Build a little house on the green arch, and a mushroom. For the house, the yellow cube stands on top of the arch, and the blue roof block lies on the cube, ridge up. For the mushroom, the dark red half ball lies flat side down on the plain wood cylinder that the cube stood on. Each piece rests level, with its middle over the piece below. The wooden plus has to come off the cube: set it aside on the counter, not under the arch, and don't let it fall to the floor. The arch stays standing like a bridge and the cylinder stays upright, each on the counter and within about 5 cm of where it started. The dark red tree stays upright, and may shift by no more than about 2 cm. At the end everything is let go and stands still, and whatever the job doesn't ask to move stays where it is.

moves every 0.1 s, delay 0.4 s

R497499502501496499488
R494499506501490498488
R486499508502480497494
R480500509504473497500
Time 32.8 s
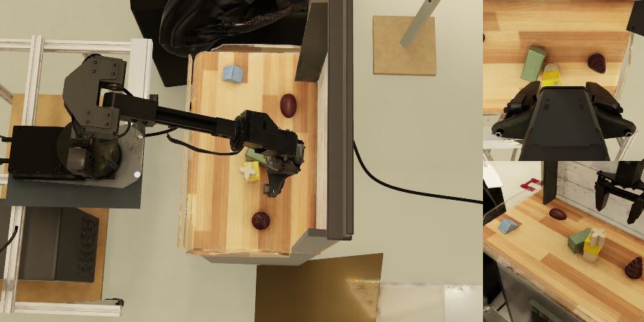C578 R505752297489599494503506600051

R482501508504472496500
R487503507504472495500
R493506507503478496500
R496507505502484497500
R500507504501490498500
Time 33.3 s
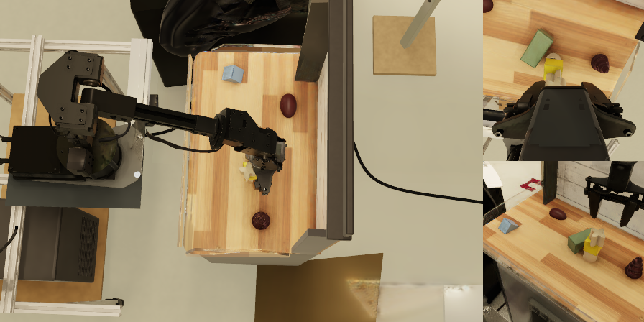C578 R499751298495600496474503597040

R503507503500496499500
R503505503
R501504503
R500503503
R500503502
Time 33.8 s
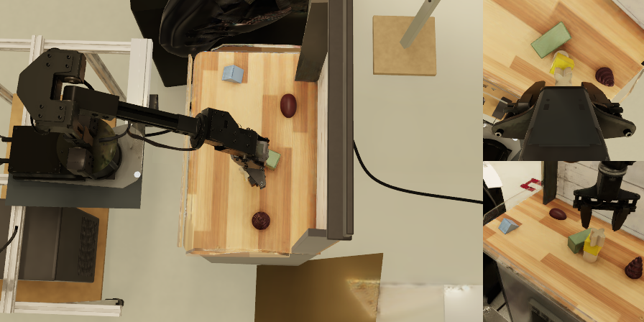C578 R496753300503600499447502585040

R501503503
R501502503
R501501502
R500502502
R501501502
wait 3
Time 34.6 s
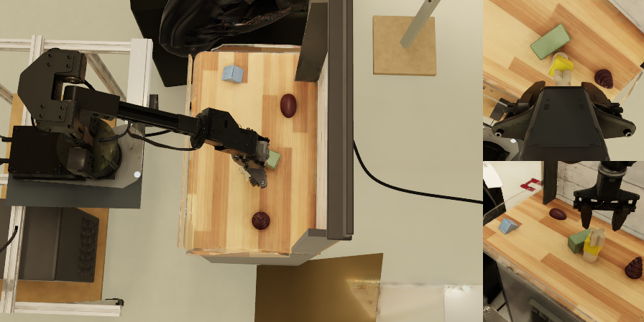C578 R497754300503600499447503584040

hold
R497507497500501502500
R495514495500502504500
R495517495500502503500
R497516497
R498513498
R499512498
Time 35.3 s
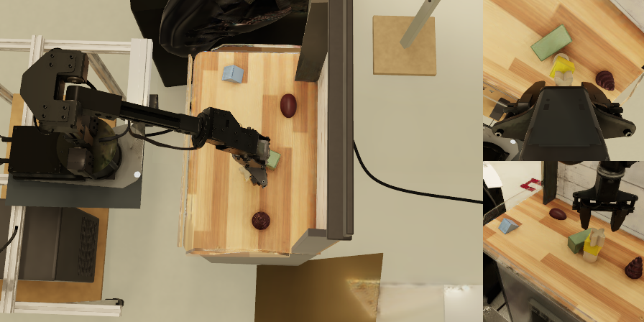C578 R497755300502600499446502584040

R500508498500500500494
R500505498500500499494
R500502498500501499488
R499501498500501500488
R499501498500501501488
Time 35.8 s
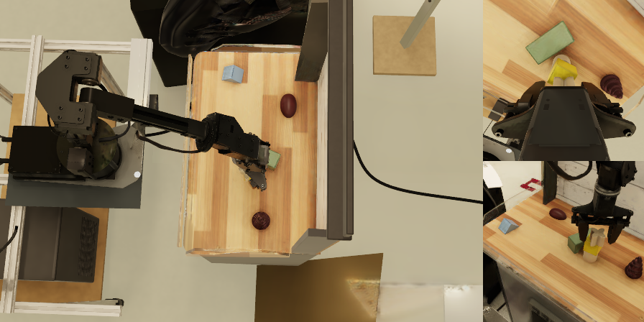C578 R496762300500600498446502584039

R499501499501501501488
R499500498500501500488
R500500499500501500494
R499501499500501501494
R503491499500500499494
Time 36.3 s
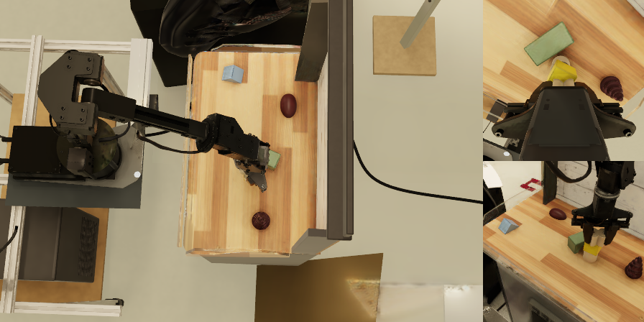C578 R496763300501600498446502584024

R508482499500500496504
R489488495500501499500
R470495491500502502500
R459510489500502504500
R457522488501501504500
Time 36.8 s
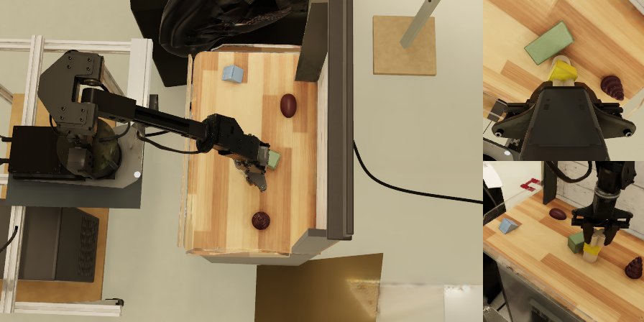C578 R496762300500600498446502584024

R472528491
R488531495500500500500
R498525498500499499500
R499519500500500500500
R502512499500500498500
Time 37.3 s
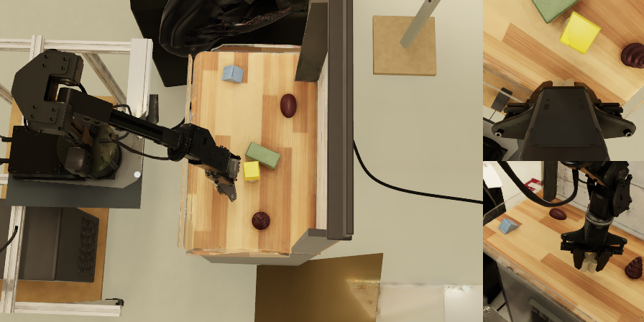C578 R482767296497600499447499585024

R501509500
R501505500
R501503500499500499500
R501502500499500499517
R500501500500499500517
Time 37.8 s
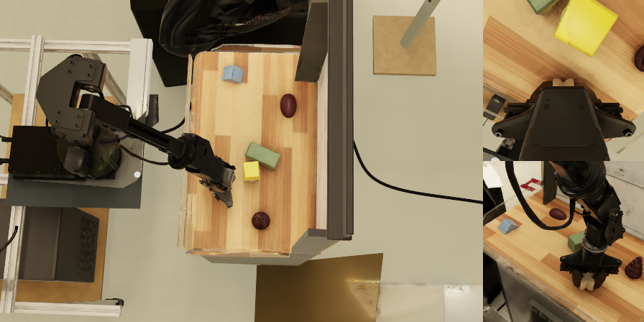C578 R481776295500600499446501584024

R500501501500499500510
hold
hold
hold
hold
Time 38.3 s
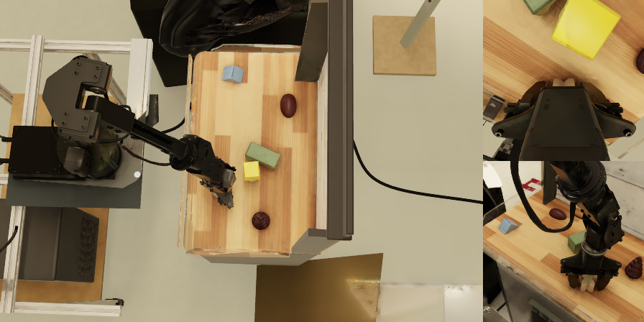C578 R482778295501600499446502584038

hold
R504491499500500498500
R509481498499501496500
R517469503499504495500
R524460507499507495500
R531462512499513496506
R532469516500519499506
R525482515500520502500
R518493512500520503500
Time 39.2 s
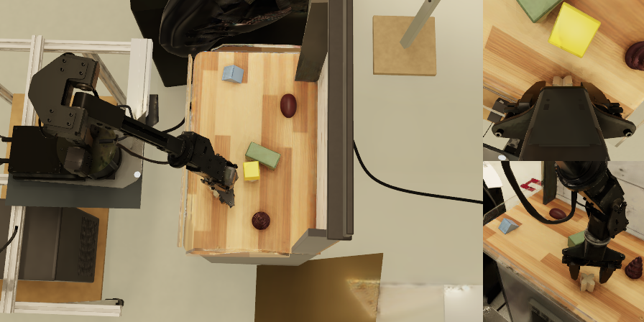C578 R484771295502600499452502588039

R509502508500514504500
R505505504499509503500
R503506502499505501500
R503505502499502499500
R502503501
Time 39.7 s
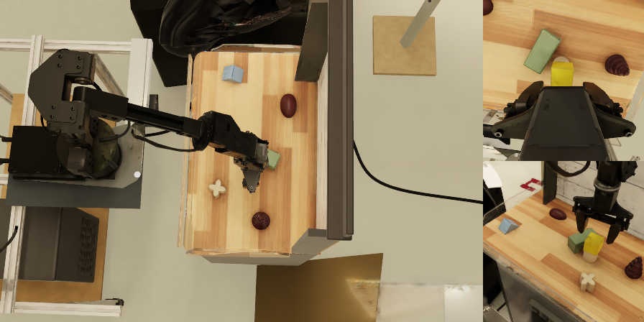C578 R496760301502600499487501599044

hold
hold
hold
R496510500500498502500
R491519500500498504500
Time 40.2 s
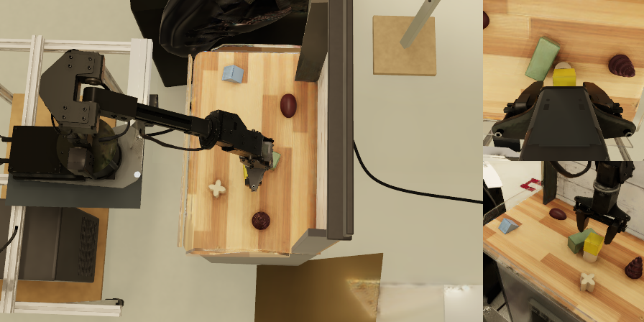C578 R498762301502600499495501600044

R495518500499498503500
R498514500
R501508500500499500494
R501505499500499499494
R500502500500499499488
R499501500500500500488
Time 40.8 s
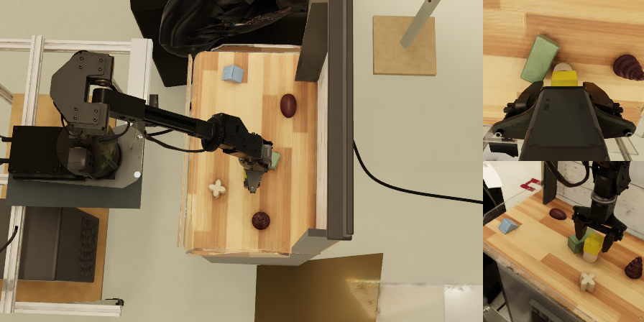C578 R497767301500600499495501600044

R499500500500500500488
R499500500500499500488
R499500500500499501488
R499500500500500500494
R502492500500500499494
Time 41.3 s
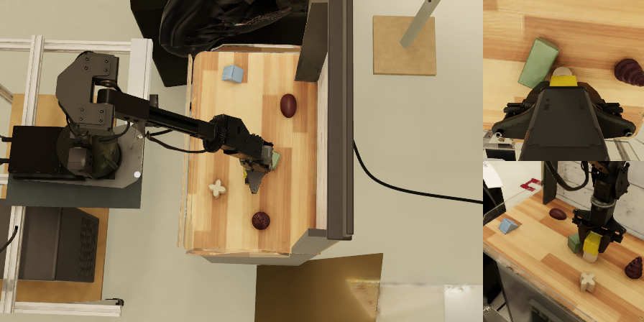C578 R498769301501600498494502600030

R505485501500500498494
R507483504500506498504
R508483509500510498500
R511489514500516499500
R511495517499523501500
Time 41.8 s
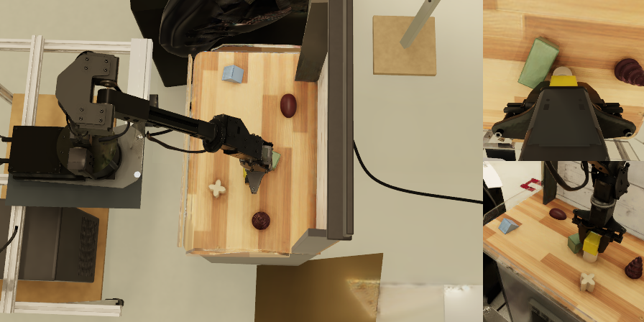C578 R497768301500600499494501600029

R508500515499522501500
R505504512500518501500
R504506506500513501500
R504507504500509499500
R502507503500505500500
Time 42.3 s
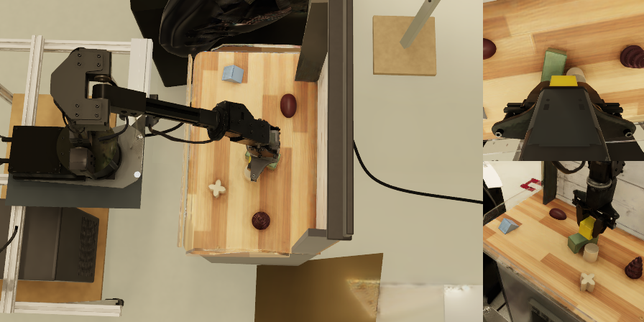C578 R500763307501600499524501597029

R500506501
R500504501
hold
hold
hold
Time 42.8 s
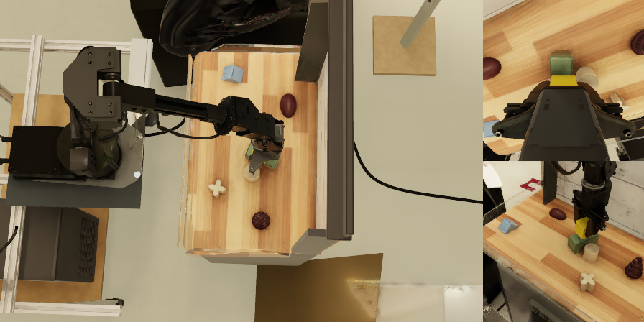C578 R502766309499600498540502591029

hold
hold
R501502501
R501504502
R500505501
R500504501499500500500
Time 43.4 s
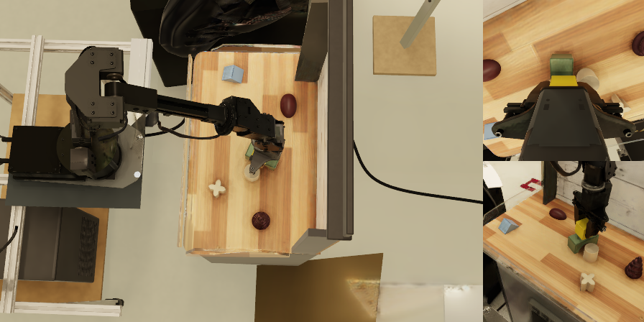C578 R502767309500600498541502591029

R501503500
R500502501
R500501500500500501514
R501501500500500500514
R500500499500500500509
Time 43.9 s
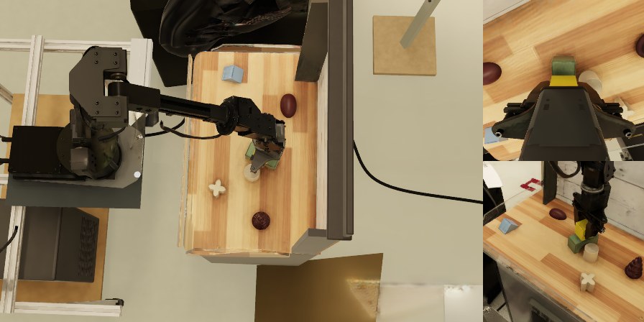C578 R502768309500600498542501591029

hold
hold
hold
hold
hold
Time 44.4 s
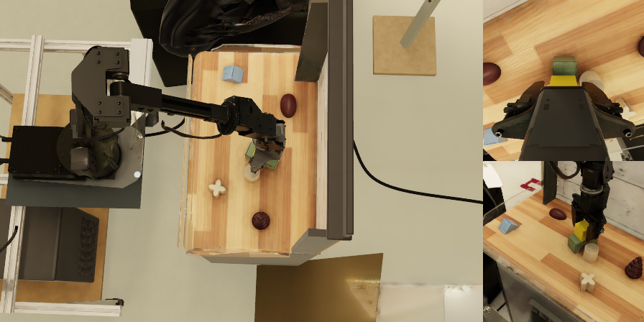C578 R502769310500600498542502591042

R502492500
R504484500500500498500
R503477498500496497500
R503472495500492497500
R498479492500481499500
R493487489499471501500
R490494487499464502500
R489498487500459502500
R490501487500457502500
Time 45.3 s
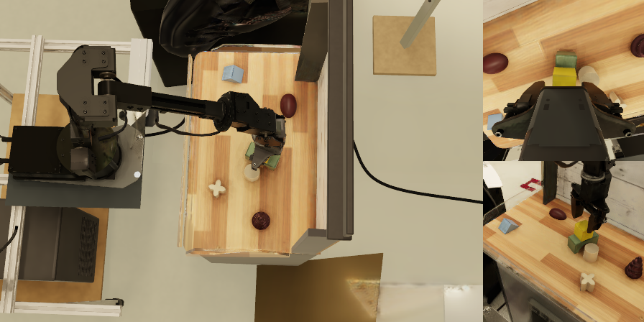C578 R502762310500600499531501595042

R492502487500457501500
R493507488501460501500
R492511489501463501500
R494516492501473502500
R495520494501482502500
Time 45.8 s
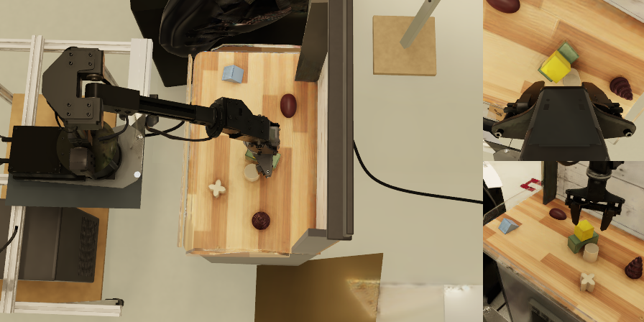C578 R500759306500600499455501590042

R498518496500489501500
R498515497500497500500
R500511498
R501508498500500499500
R501504498
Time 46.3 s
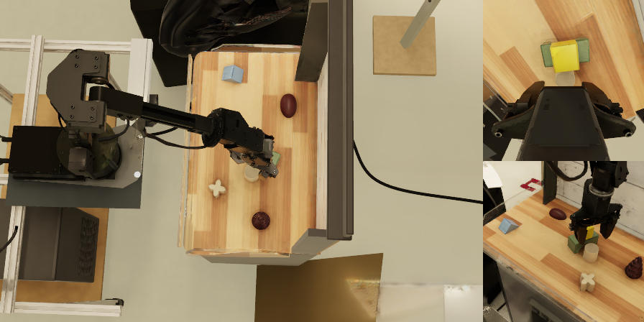C578 R498765303500600499415501552042

R499502498
R498502498
R499501499
hold
hold
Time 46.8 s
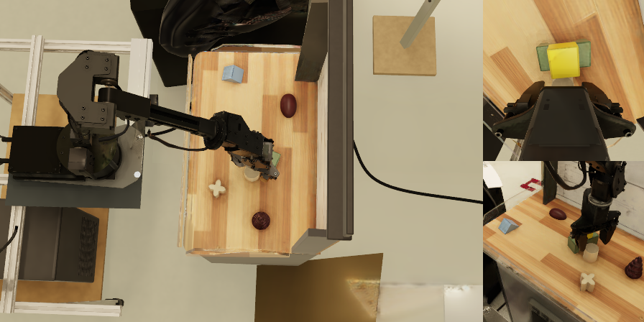C578 R499769303502600498414503550042

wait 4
R498508499501500502500
R497515500501501504500
R497516499500501504500
R498513500
R501507500500500500494
R501504500500501500494
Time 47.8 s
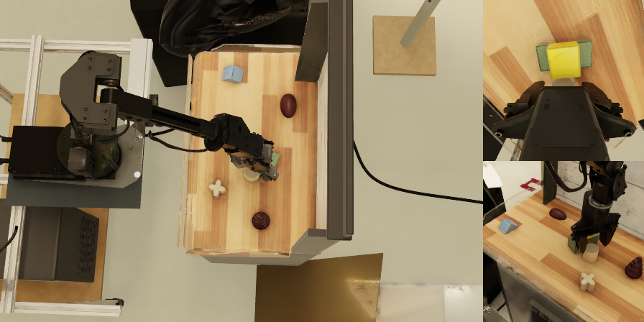C578 R498771303501600499414501550042

R500502501500500500488
R500501500500500500488
R500500500500500500488
R501500501500500500488
R501500501500500500494
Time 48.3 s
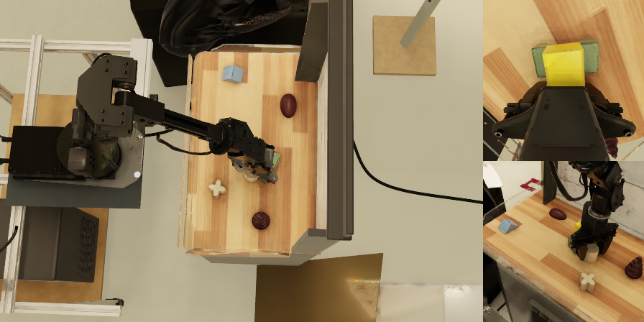C578 R498775302498600499414499551035

R503492500500501499494
R505485500500501498494
R494486497500500500504
R484490493500500501500
R487498493
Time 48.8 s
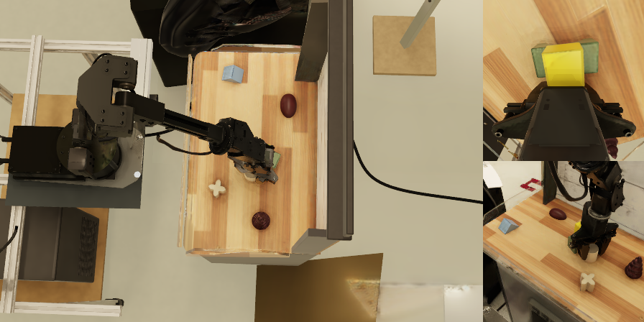C578 R498776302499600499414499551028

R491506494500499501500
R497508497
R499508498
R500505500
R499504500
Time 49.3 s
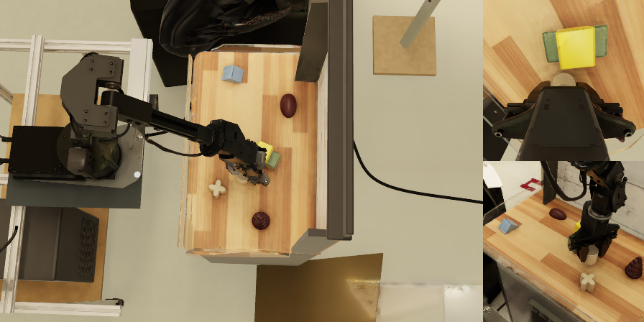C578 R494773301498600499414498551028

R500502500500500500514
R500501499500500499512
R500501500500500500507
hold
hold
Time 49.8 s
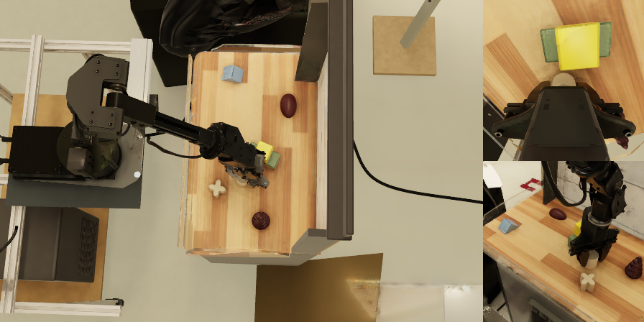C578 R494775300498600499414499551030

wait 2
R503491500500501498500
R507481500500501497500
R509466503500499496500
R511453506499498494500
R517461521499491496500
R518475535499486500500
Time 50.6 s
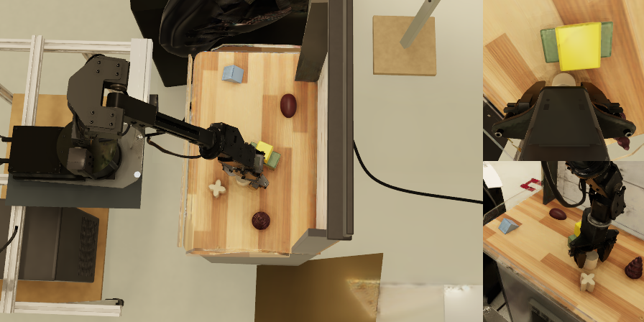C578 R494775300498600500414499551039

R522496549499479502509
R526511556499476502509
R527521558498477502505
R527523557499478501500
R521521545499481500500
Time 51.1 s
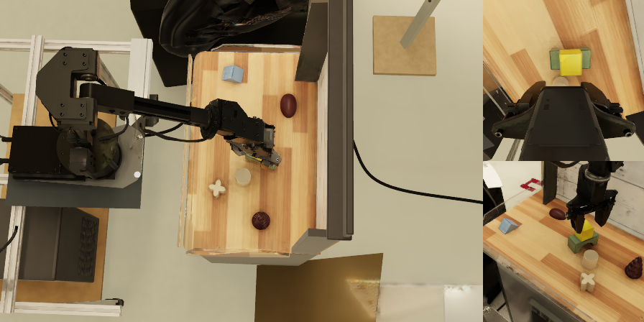C578 R500759309502600501409501542041

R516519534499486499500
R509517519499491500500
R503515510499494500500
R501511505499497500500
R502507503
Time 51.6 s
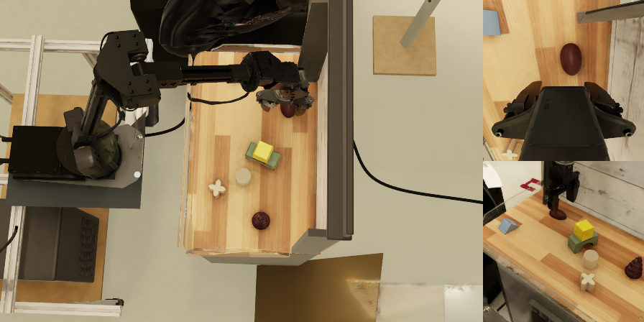C578 R514767333501600501401501511048

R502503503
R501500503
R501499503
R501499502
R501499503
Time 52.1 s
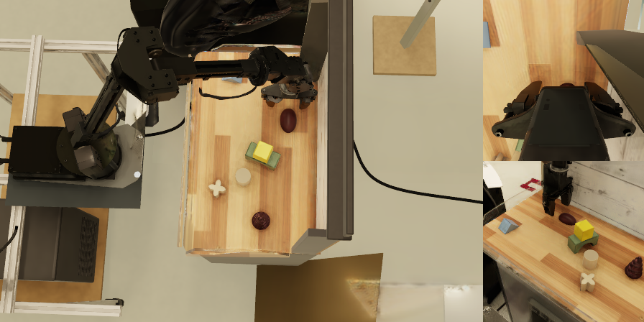C578 R515773336500600500400500505048

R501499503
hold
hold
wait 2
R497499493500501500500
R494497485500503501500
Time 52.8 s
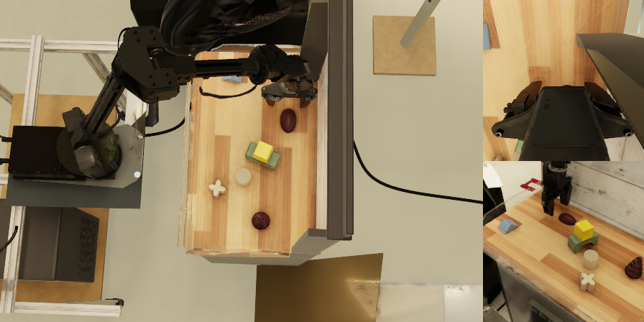C578 R515773337500600500400500504048

R497497480500504501500
R501497477500504500500
R503498481500503500500
R502500486
R500503491
R499505494
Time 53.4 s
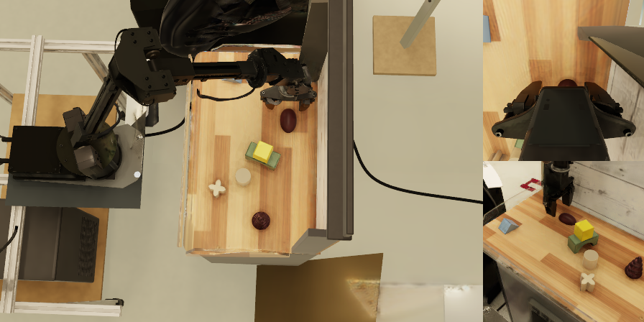C578 R515772335501600500400501504048

R499504495
R499502496
R499502496
R499502496
R499502496
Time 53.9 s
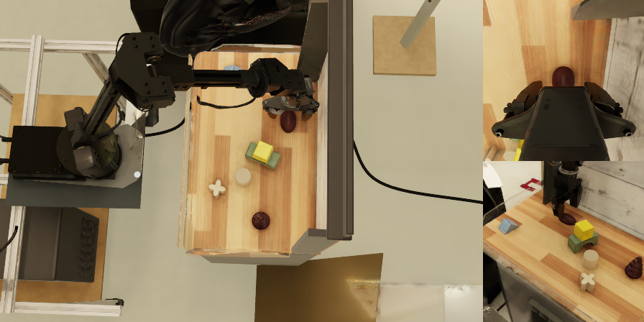C578 R516772331502600500400502505048

R499502496
R499501497
R499501498
hold
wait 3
R498506500499501501500
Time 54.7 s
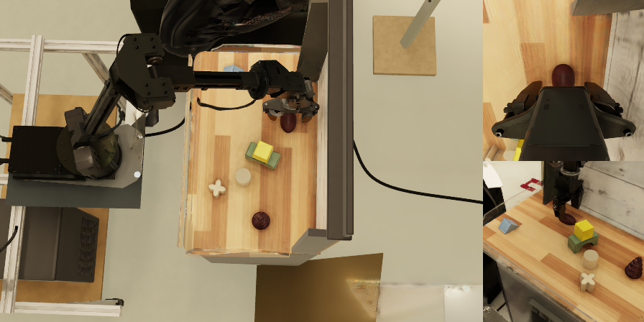C578 R516773330502600500400502506048

R497513499499501502500
R498514499
R499512499499501502500
R499508500500501501495
R501505501500500500495
R501501502500500499492
R501500501500501500492
R501501500500501500492
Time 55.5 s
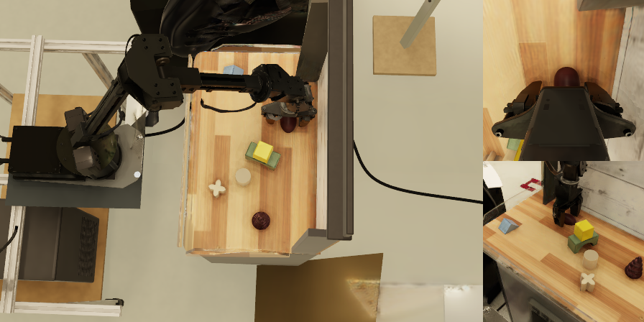C578 R515778329499600499400499506047

R500501500500500500492
R500501501500500500492
R500500500500500500492
R500500500500500500495
R500501500500500500495
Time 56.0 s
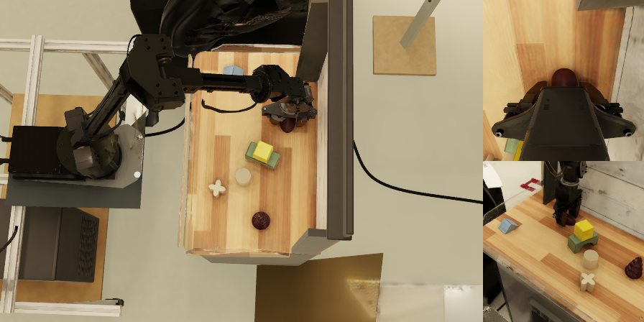C578 R515778329499600499400499507034

R500500501500500500506
R503491501501500499500
R505482501501500497500
R504467499500499497500
R502454496500499496500
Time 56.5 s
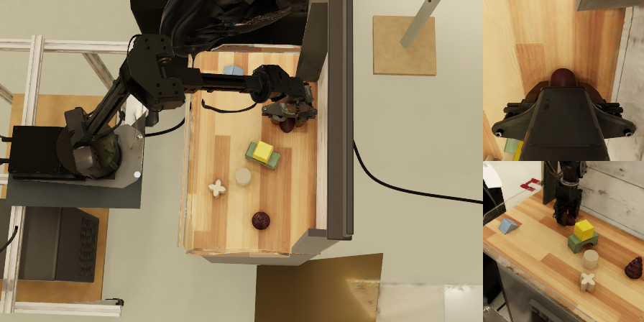C578 R516778329499600499400500507032

R487455479500501498500
R471461462500503501500
R461471450499503502500
R459479445500503501500
R463492451
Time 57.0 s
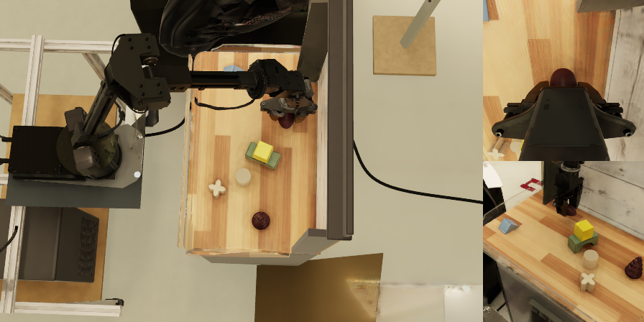C578 R515768328501600500400501507032

R469503458
R481515474500500500500
R490523488500498501500
R497519496
R499515498500498500500
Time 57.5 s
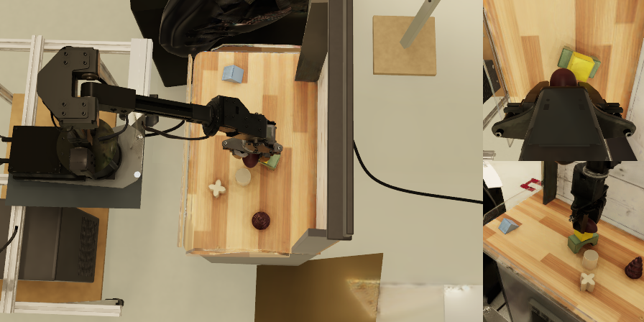C578 R496759306497600500400497509032

R502509499
R502506500500500498500
R500503500
hold
hold
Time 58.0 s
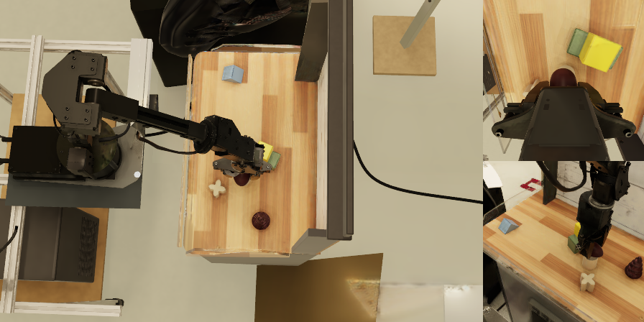C578 R494767301498600499400498507032

hold
R499503500500499501500
R498506499
R499505499
R500504499500499501500
R501503500
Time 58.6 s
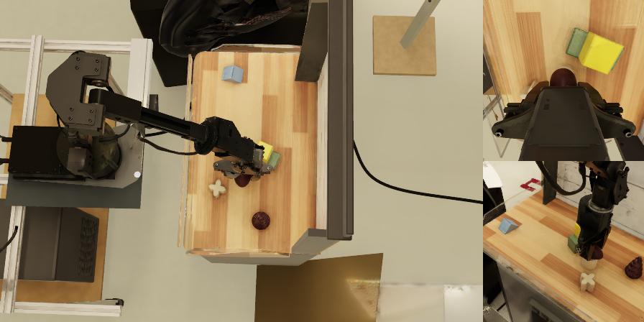C578 R494769301499600499400499507032

R501502500
R501501499500499500515
R501501499500499500515
R501500500500500500509
hold
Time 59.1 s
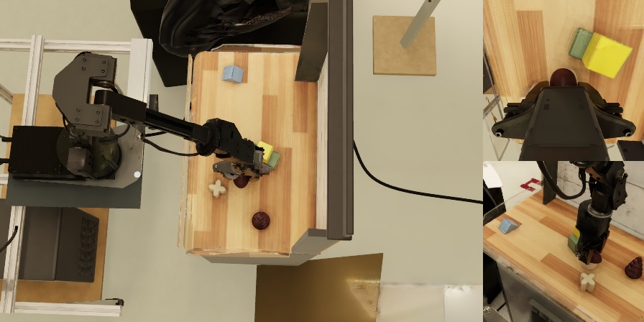C578 R493771301498600499400498505032

hold
hold
R502492500500500499500
R505482500500501497500
R504473507500503497500
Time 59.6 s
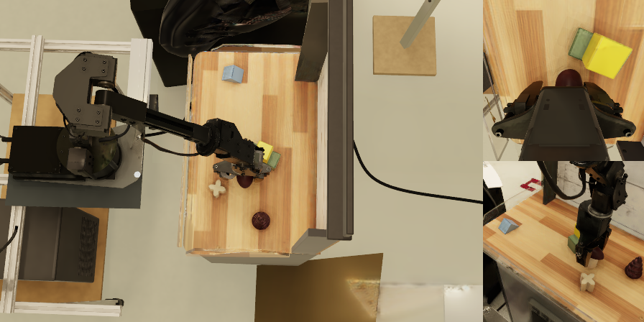C578 R493771301498600499400498505046

R506465514500505496500
R500475528499514498500
R495486541499521499500
R491497548499526501500
R490502549499532501500
R491506549499533500500
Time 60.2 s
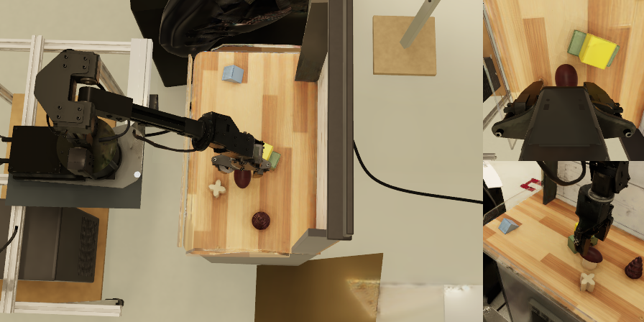C578 R493763303498600500401498516046

R494508550498533499500
R496508551499534498500
R497508552500534497500
R496510550500534497500
R495511548500532498500
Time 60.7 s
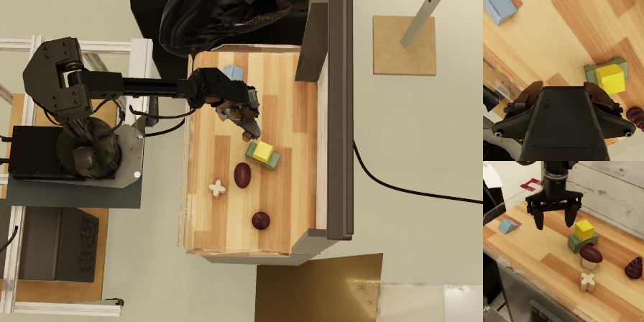C578 R491762323498600498430500572046

R495511538499527499500
R496511529500523499500
R496509519500516499500
R498508513500510499500
R499506509501505499500
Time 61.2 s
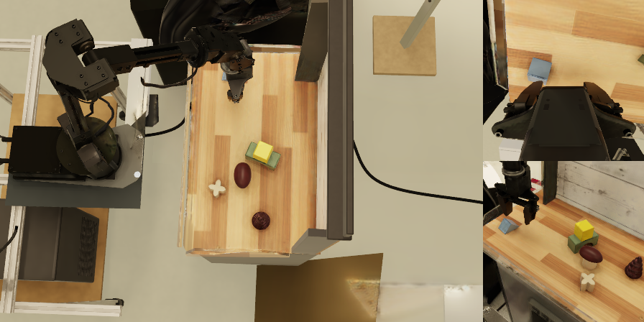C578 R489767344499600498493502600046

R500505506501502499500
R500502503
R500500503
R500499503
R499499504
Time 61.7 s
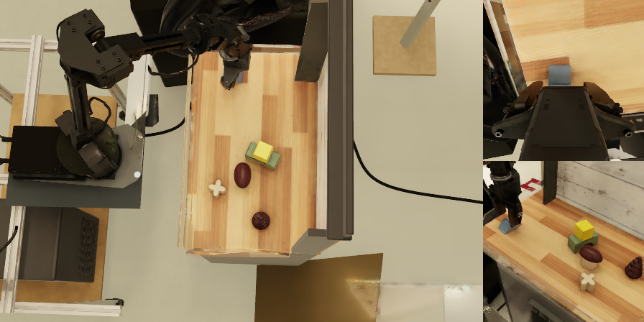C578 R488772350499600498517502598046

R499499503
R500498504
R500499502
R500499502
R501498502
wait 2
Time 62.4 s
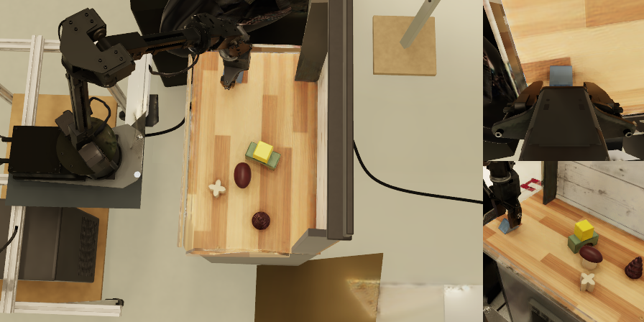C578 R488772351499600498518503598046

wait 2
R499506500
R499512500499500501500
R499513499
R498514499
R500509500500499501494
R499506500500499501494
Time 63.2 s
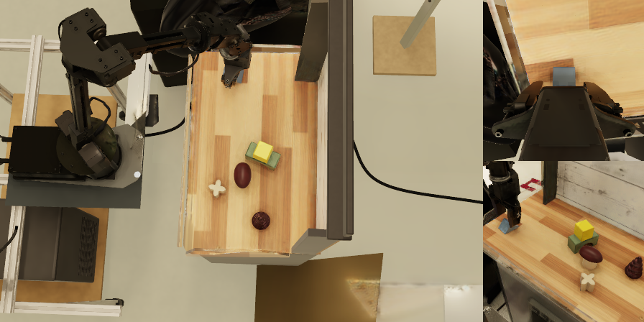C578 R489772352501600498518501598046

R499503500500500500488
R499502500500500500488
R499501500500499501488
R499501499500499501488
R499501500500500501488
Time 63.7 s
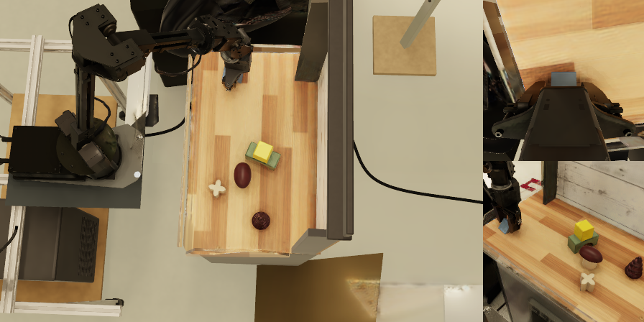C578 R489777352500600497518503598039

R499501500500500501488
R500501500500500500494
R500492500500500499494
R502481501501501498494
R506477483500504499504
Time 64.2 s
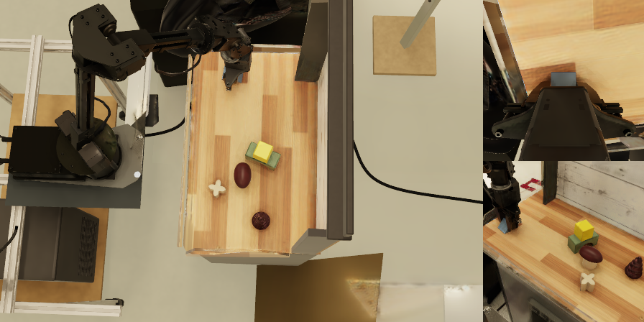C578 R489777352500600498518502598028

R512475466500508499500
R519475447500513499500
R523475435500516499500
R525475431500516499500
R526476431500515498500
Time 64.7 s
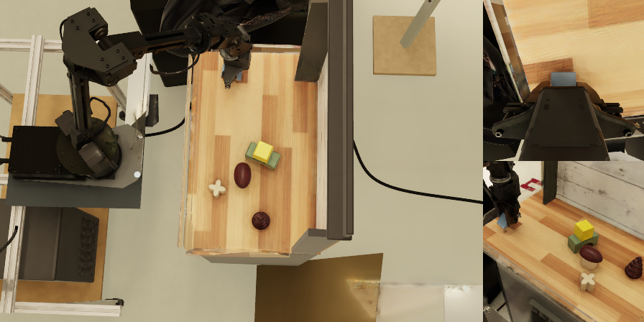C578 R489772350500600498520502598028

R520482443499511499500
R513488454499509500500
R507495468499505501500
R504501477499503501500
R502504487
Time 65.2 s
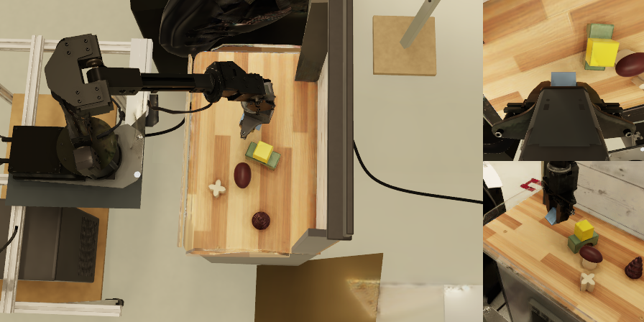C578 R498761321499600499538502592028

R502505492499501499500
R502503495
R500501496
R500500496
R501500496
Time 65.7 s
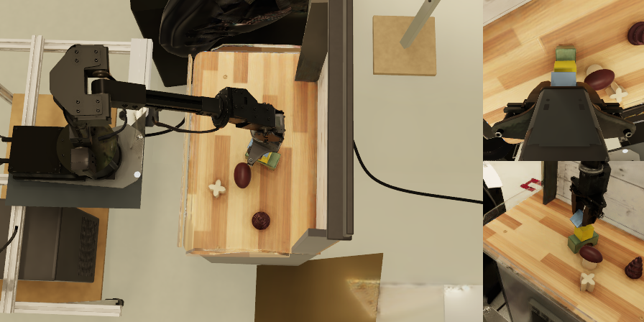C578 R501760311498600499543502590028

R501500496
R500499496
R500500497
R500500498
hold
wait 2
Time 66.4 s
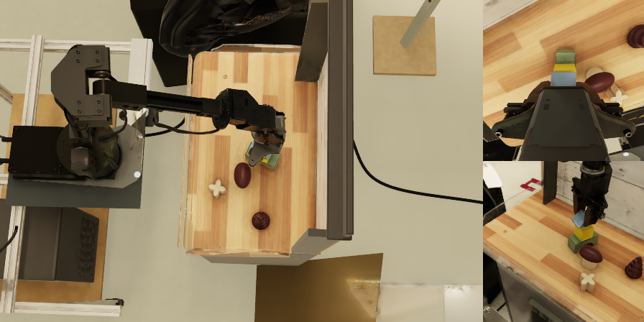C578 R502760310500600499544501590028

hold
R501503500
R502506499
R502506498
R501505499
R501503500
R501503500
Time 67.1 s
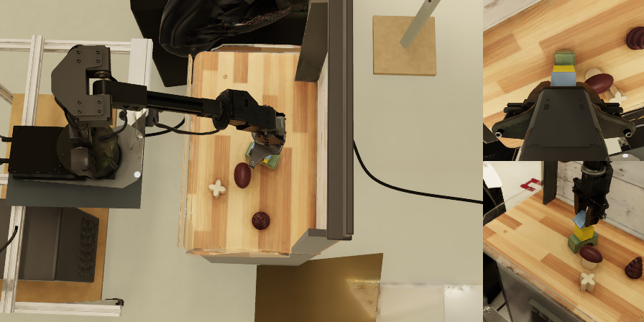C578 R502760310500600498544502590028

R500502500500499500515
R500501500500500500515
R500500500500500500509
hold
hold
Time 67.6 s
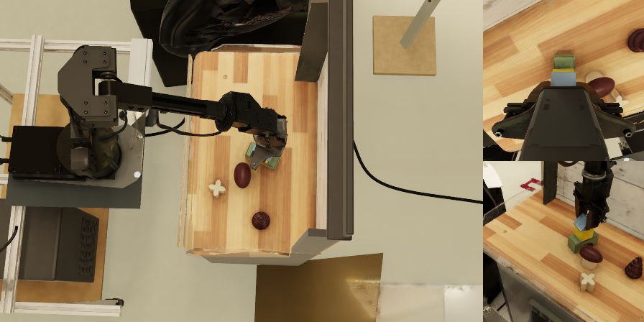C578 R503762310500600498543502590030

hold
R501493500
R502486499500500498500
R497476500
R494467500500501498500
R490470502500500498500
R485478503500499501500
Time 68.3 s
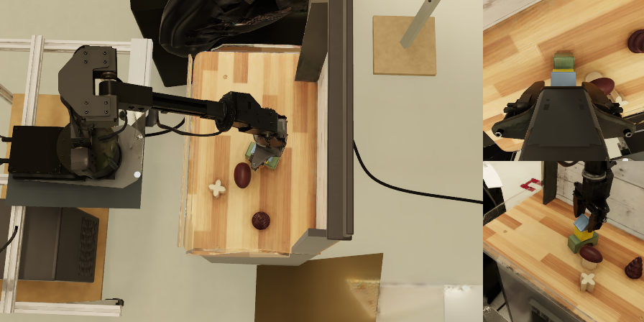C578 R503762310500600498543502590042

R485485503
R489489502500500501500
R493495501
R496498502
R498499502
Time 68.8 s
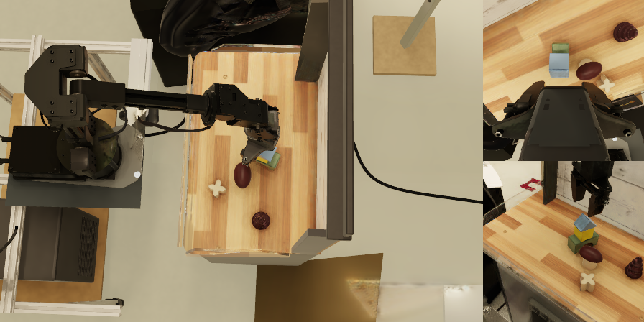C578 R499750309501600498542501591042

R498499502
R498499501
R498500501
R499500502
hold
hold
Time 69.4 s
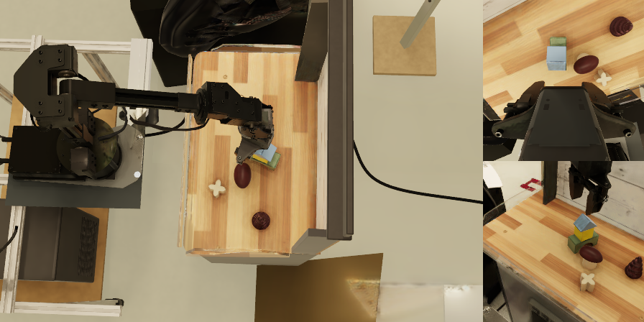C578 R497748309500600498542502591042

hold
hold
hold
hold
hold
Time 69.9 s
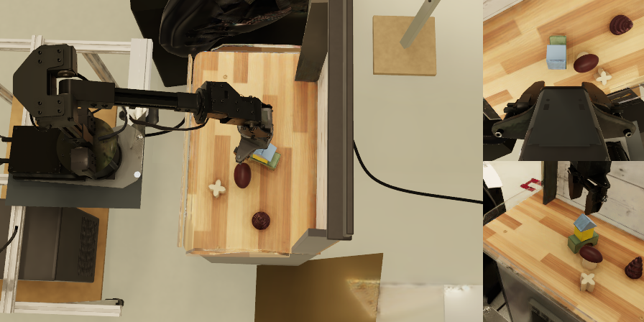C578 R497748310500600498543502590042

hold
hold
hold
hold
hold
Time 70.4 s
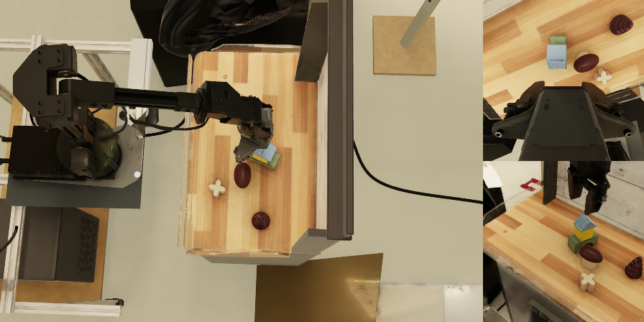C578 R496748310500600498543502590042

hold
hold
hold
hold
hold
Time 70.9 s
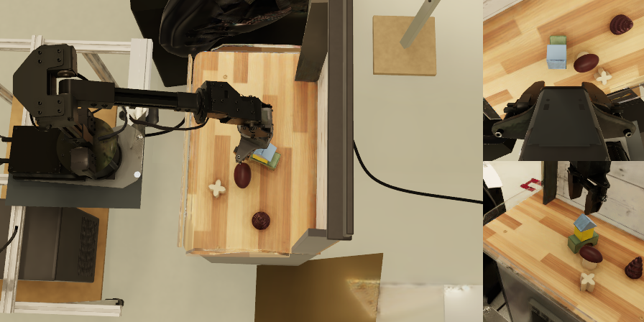C578 R496748310500600498543502590042

done
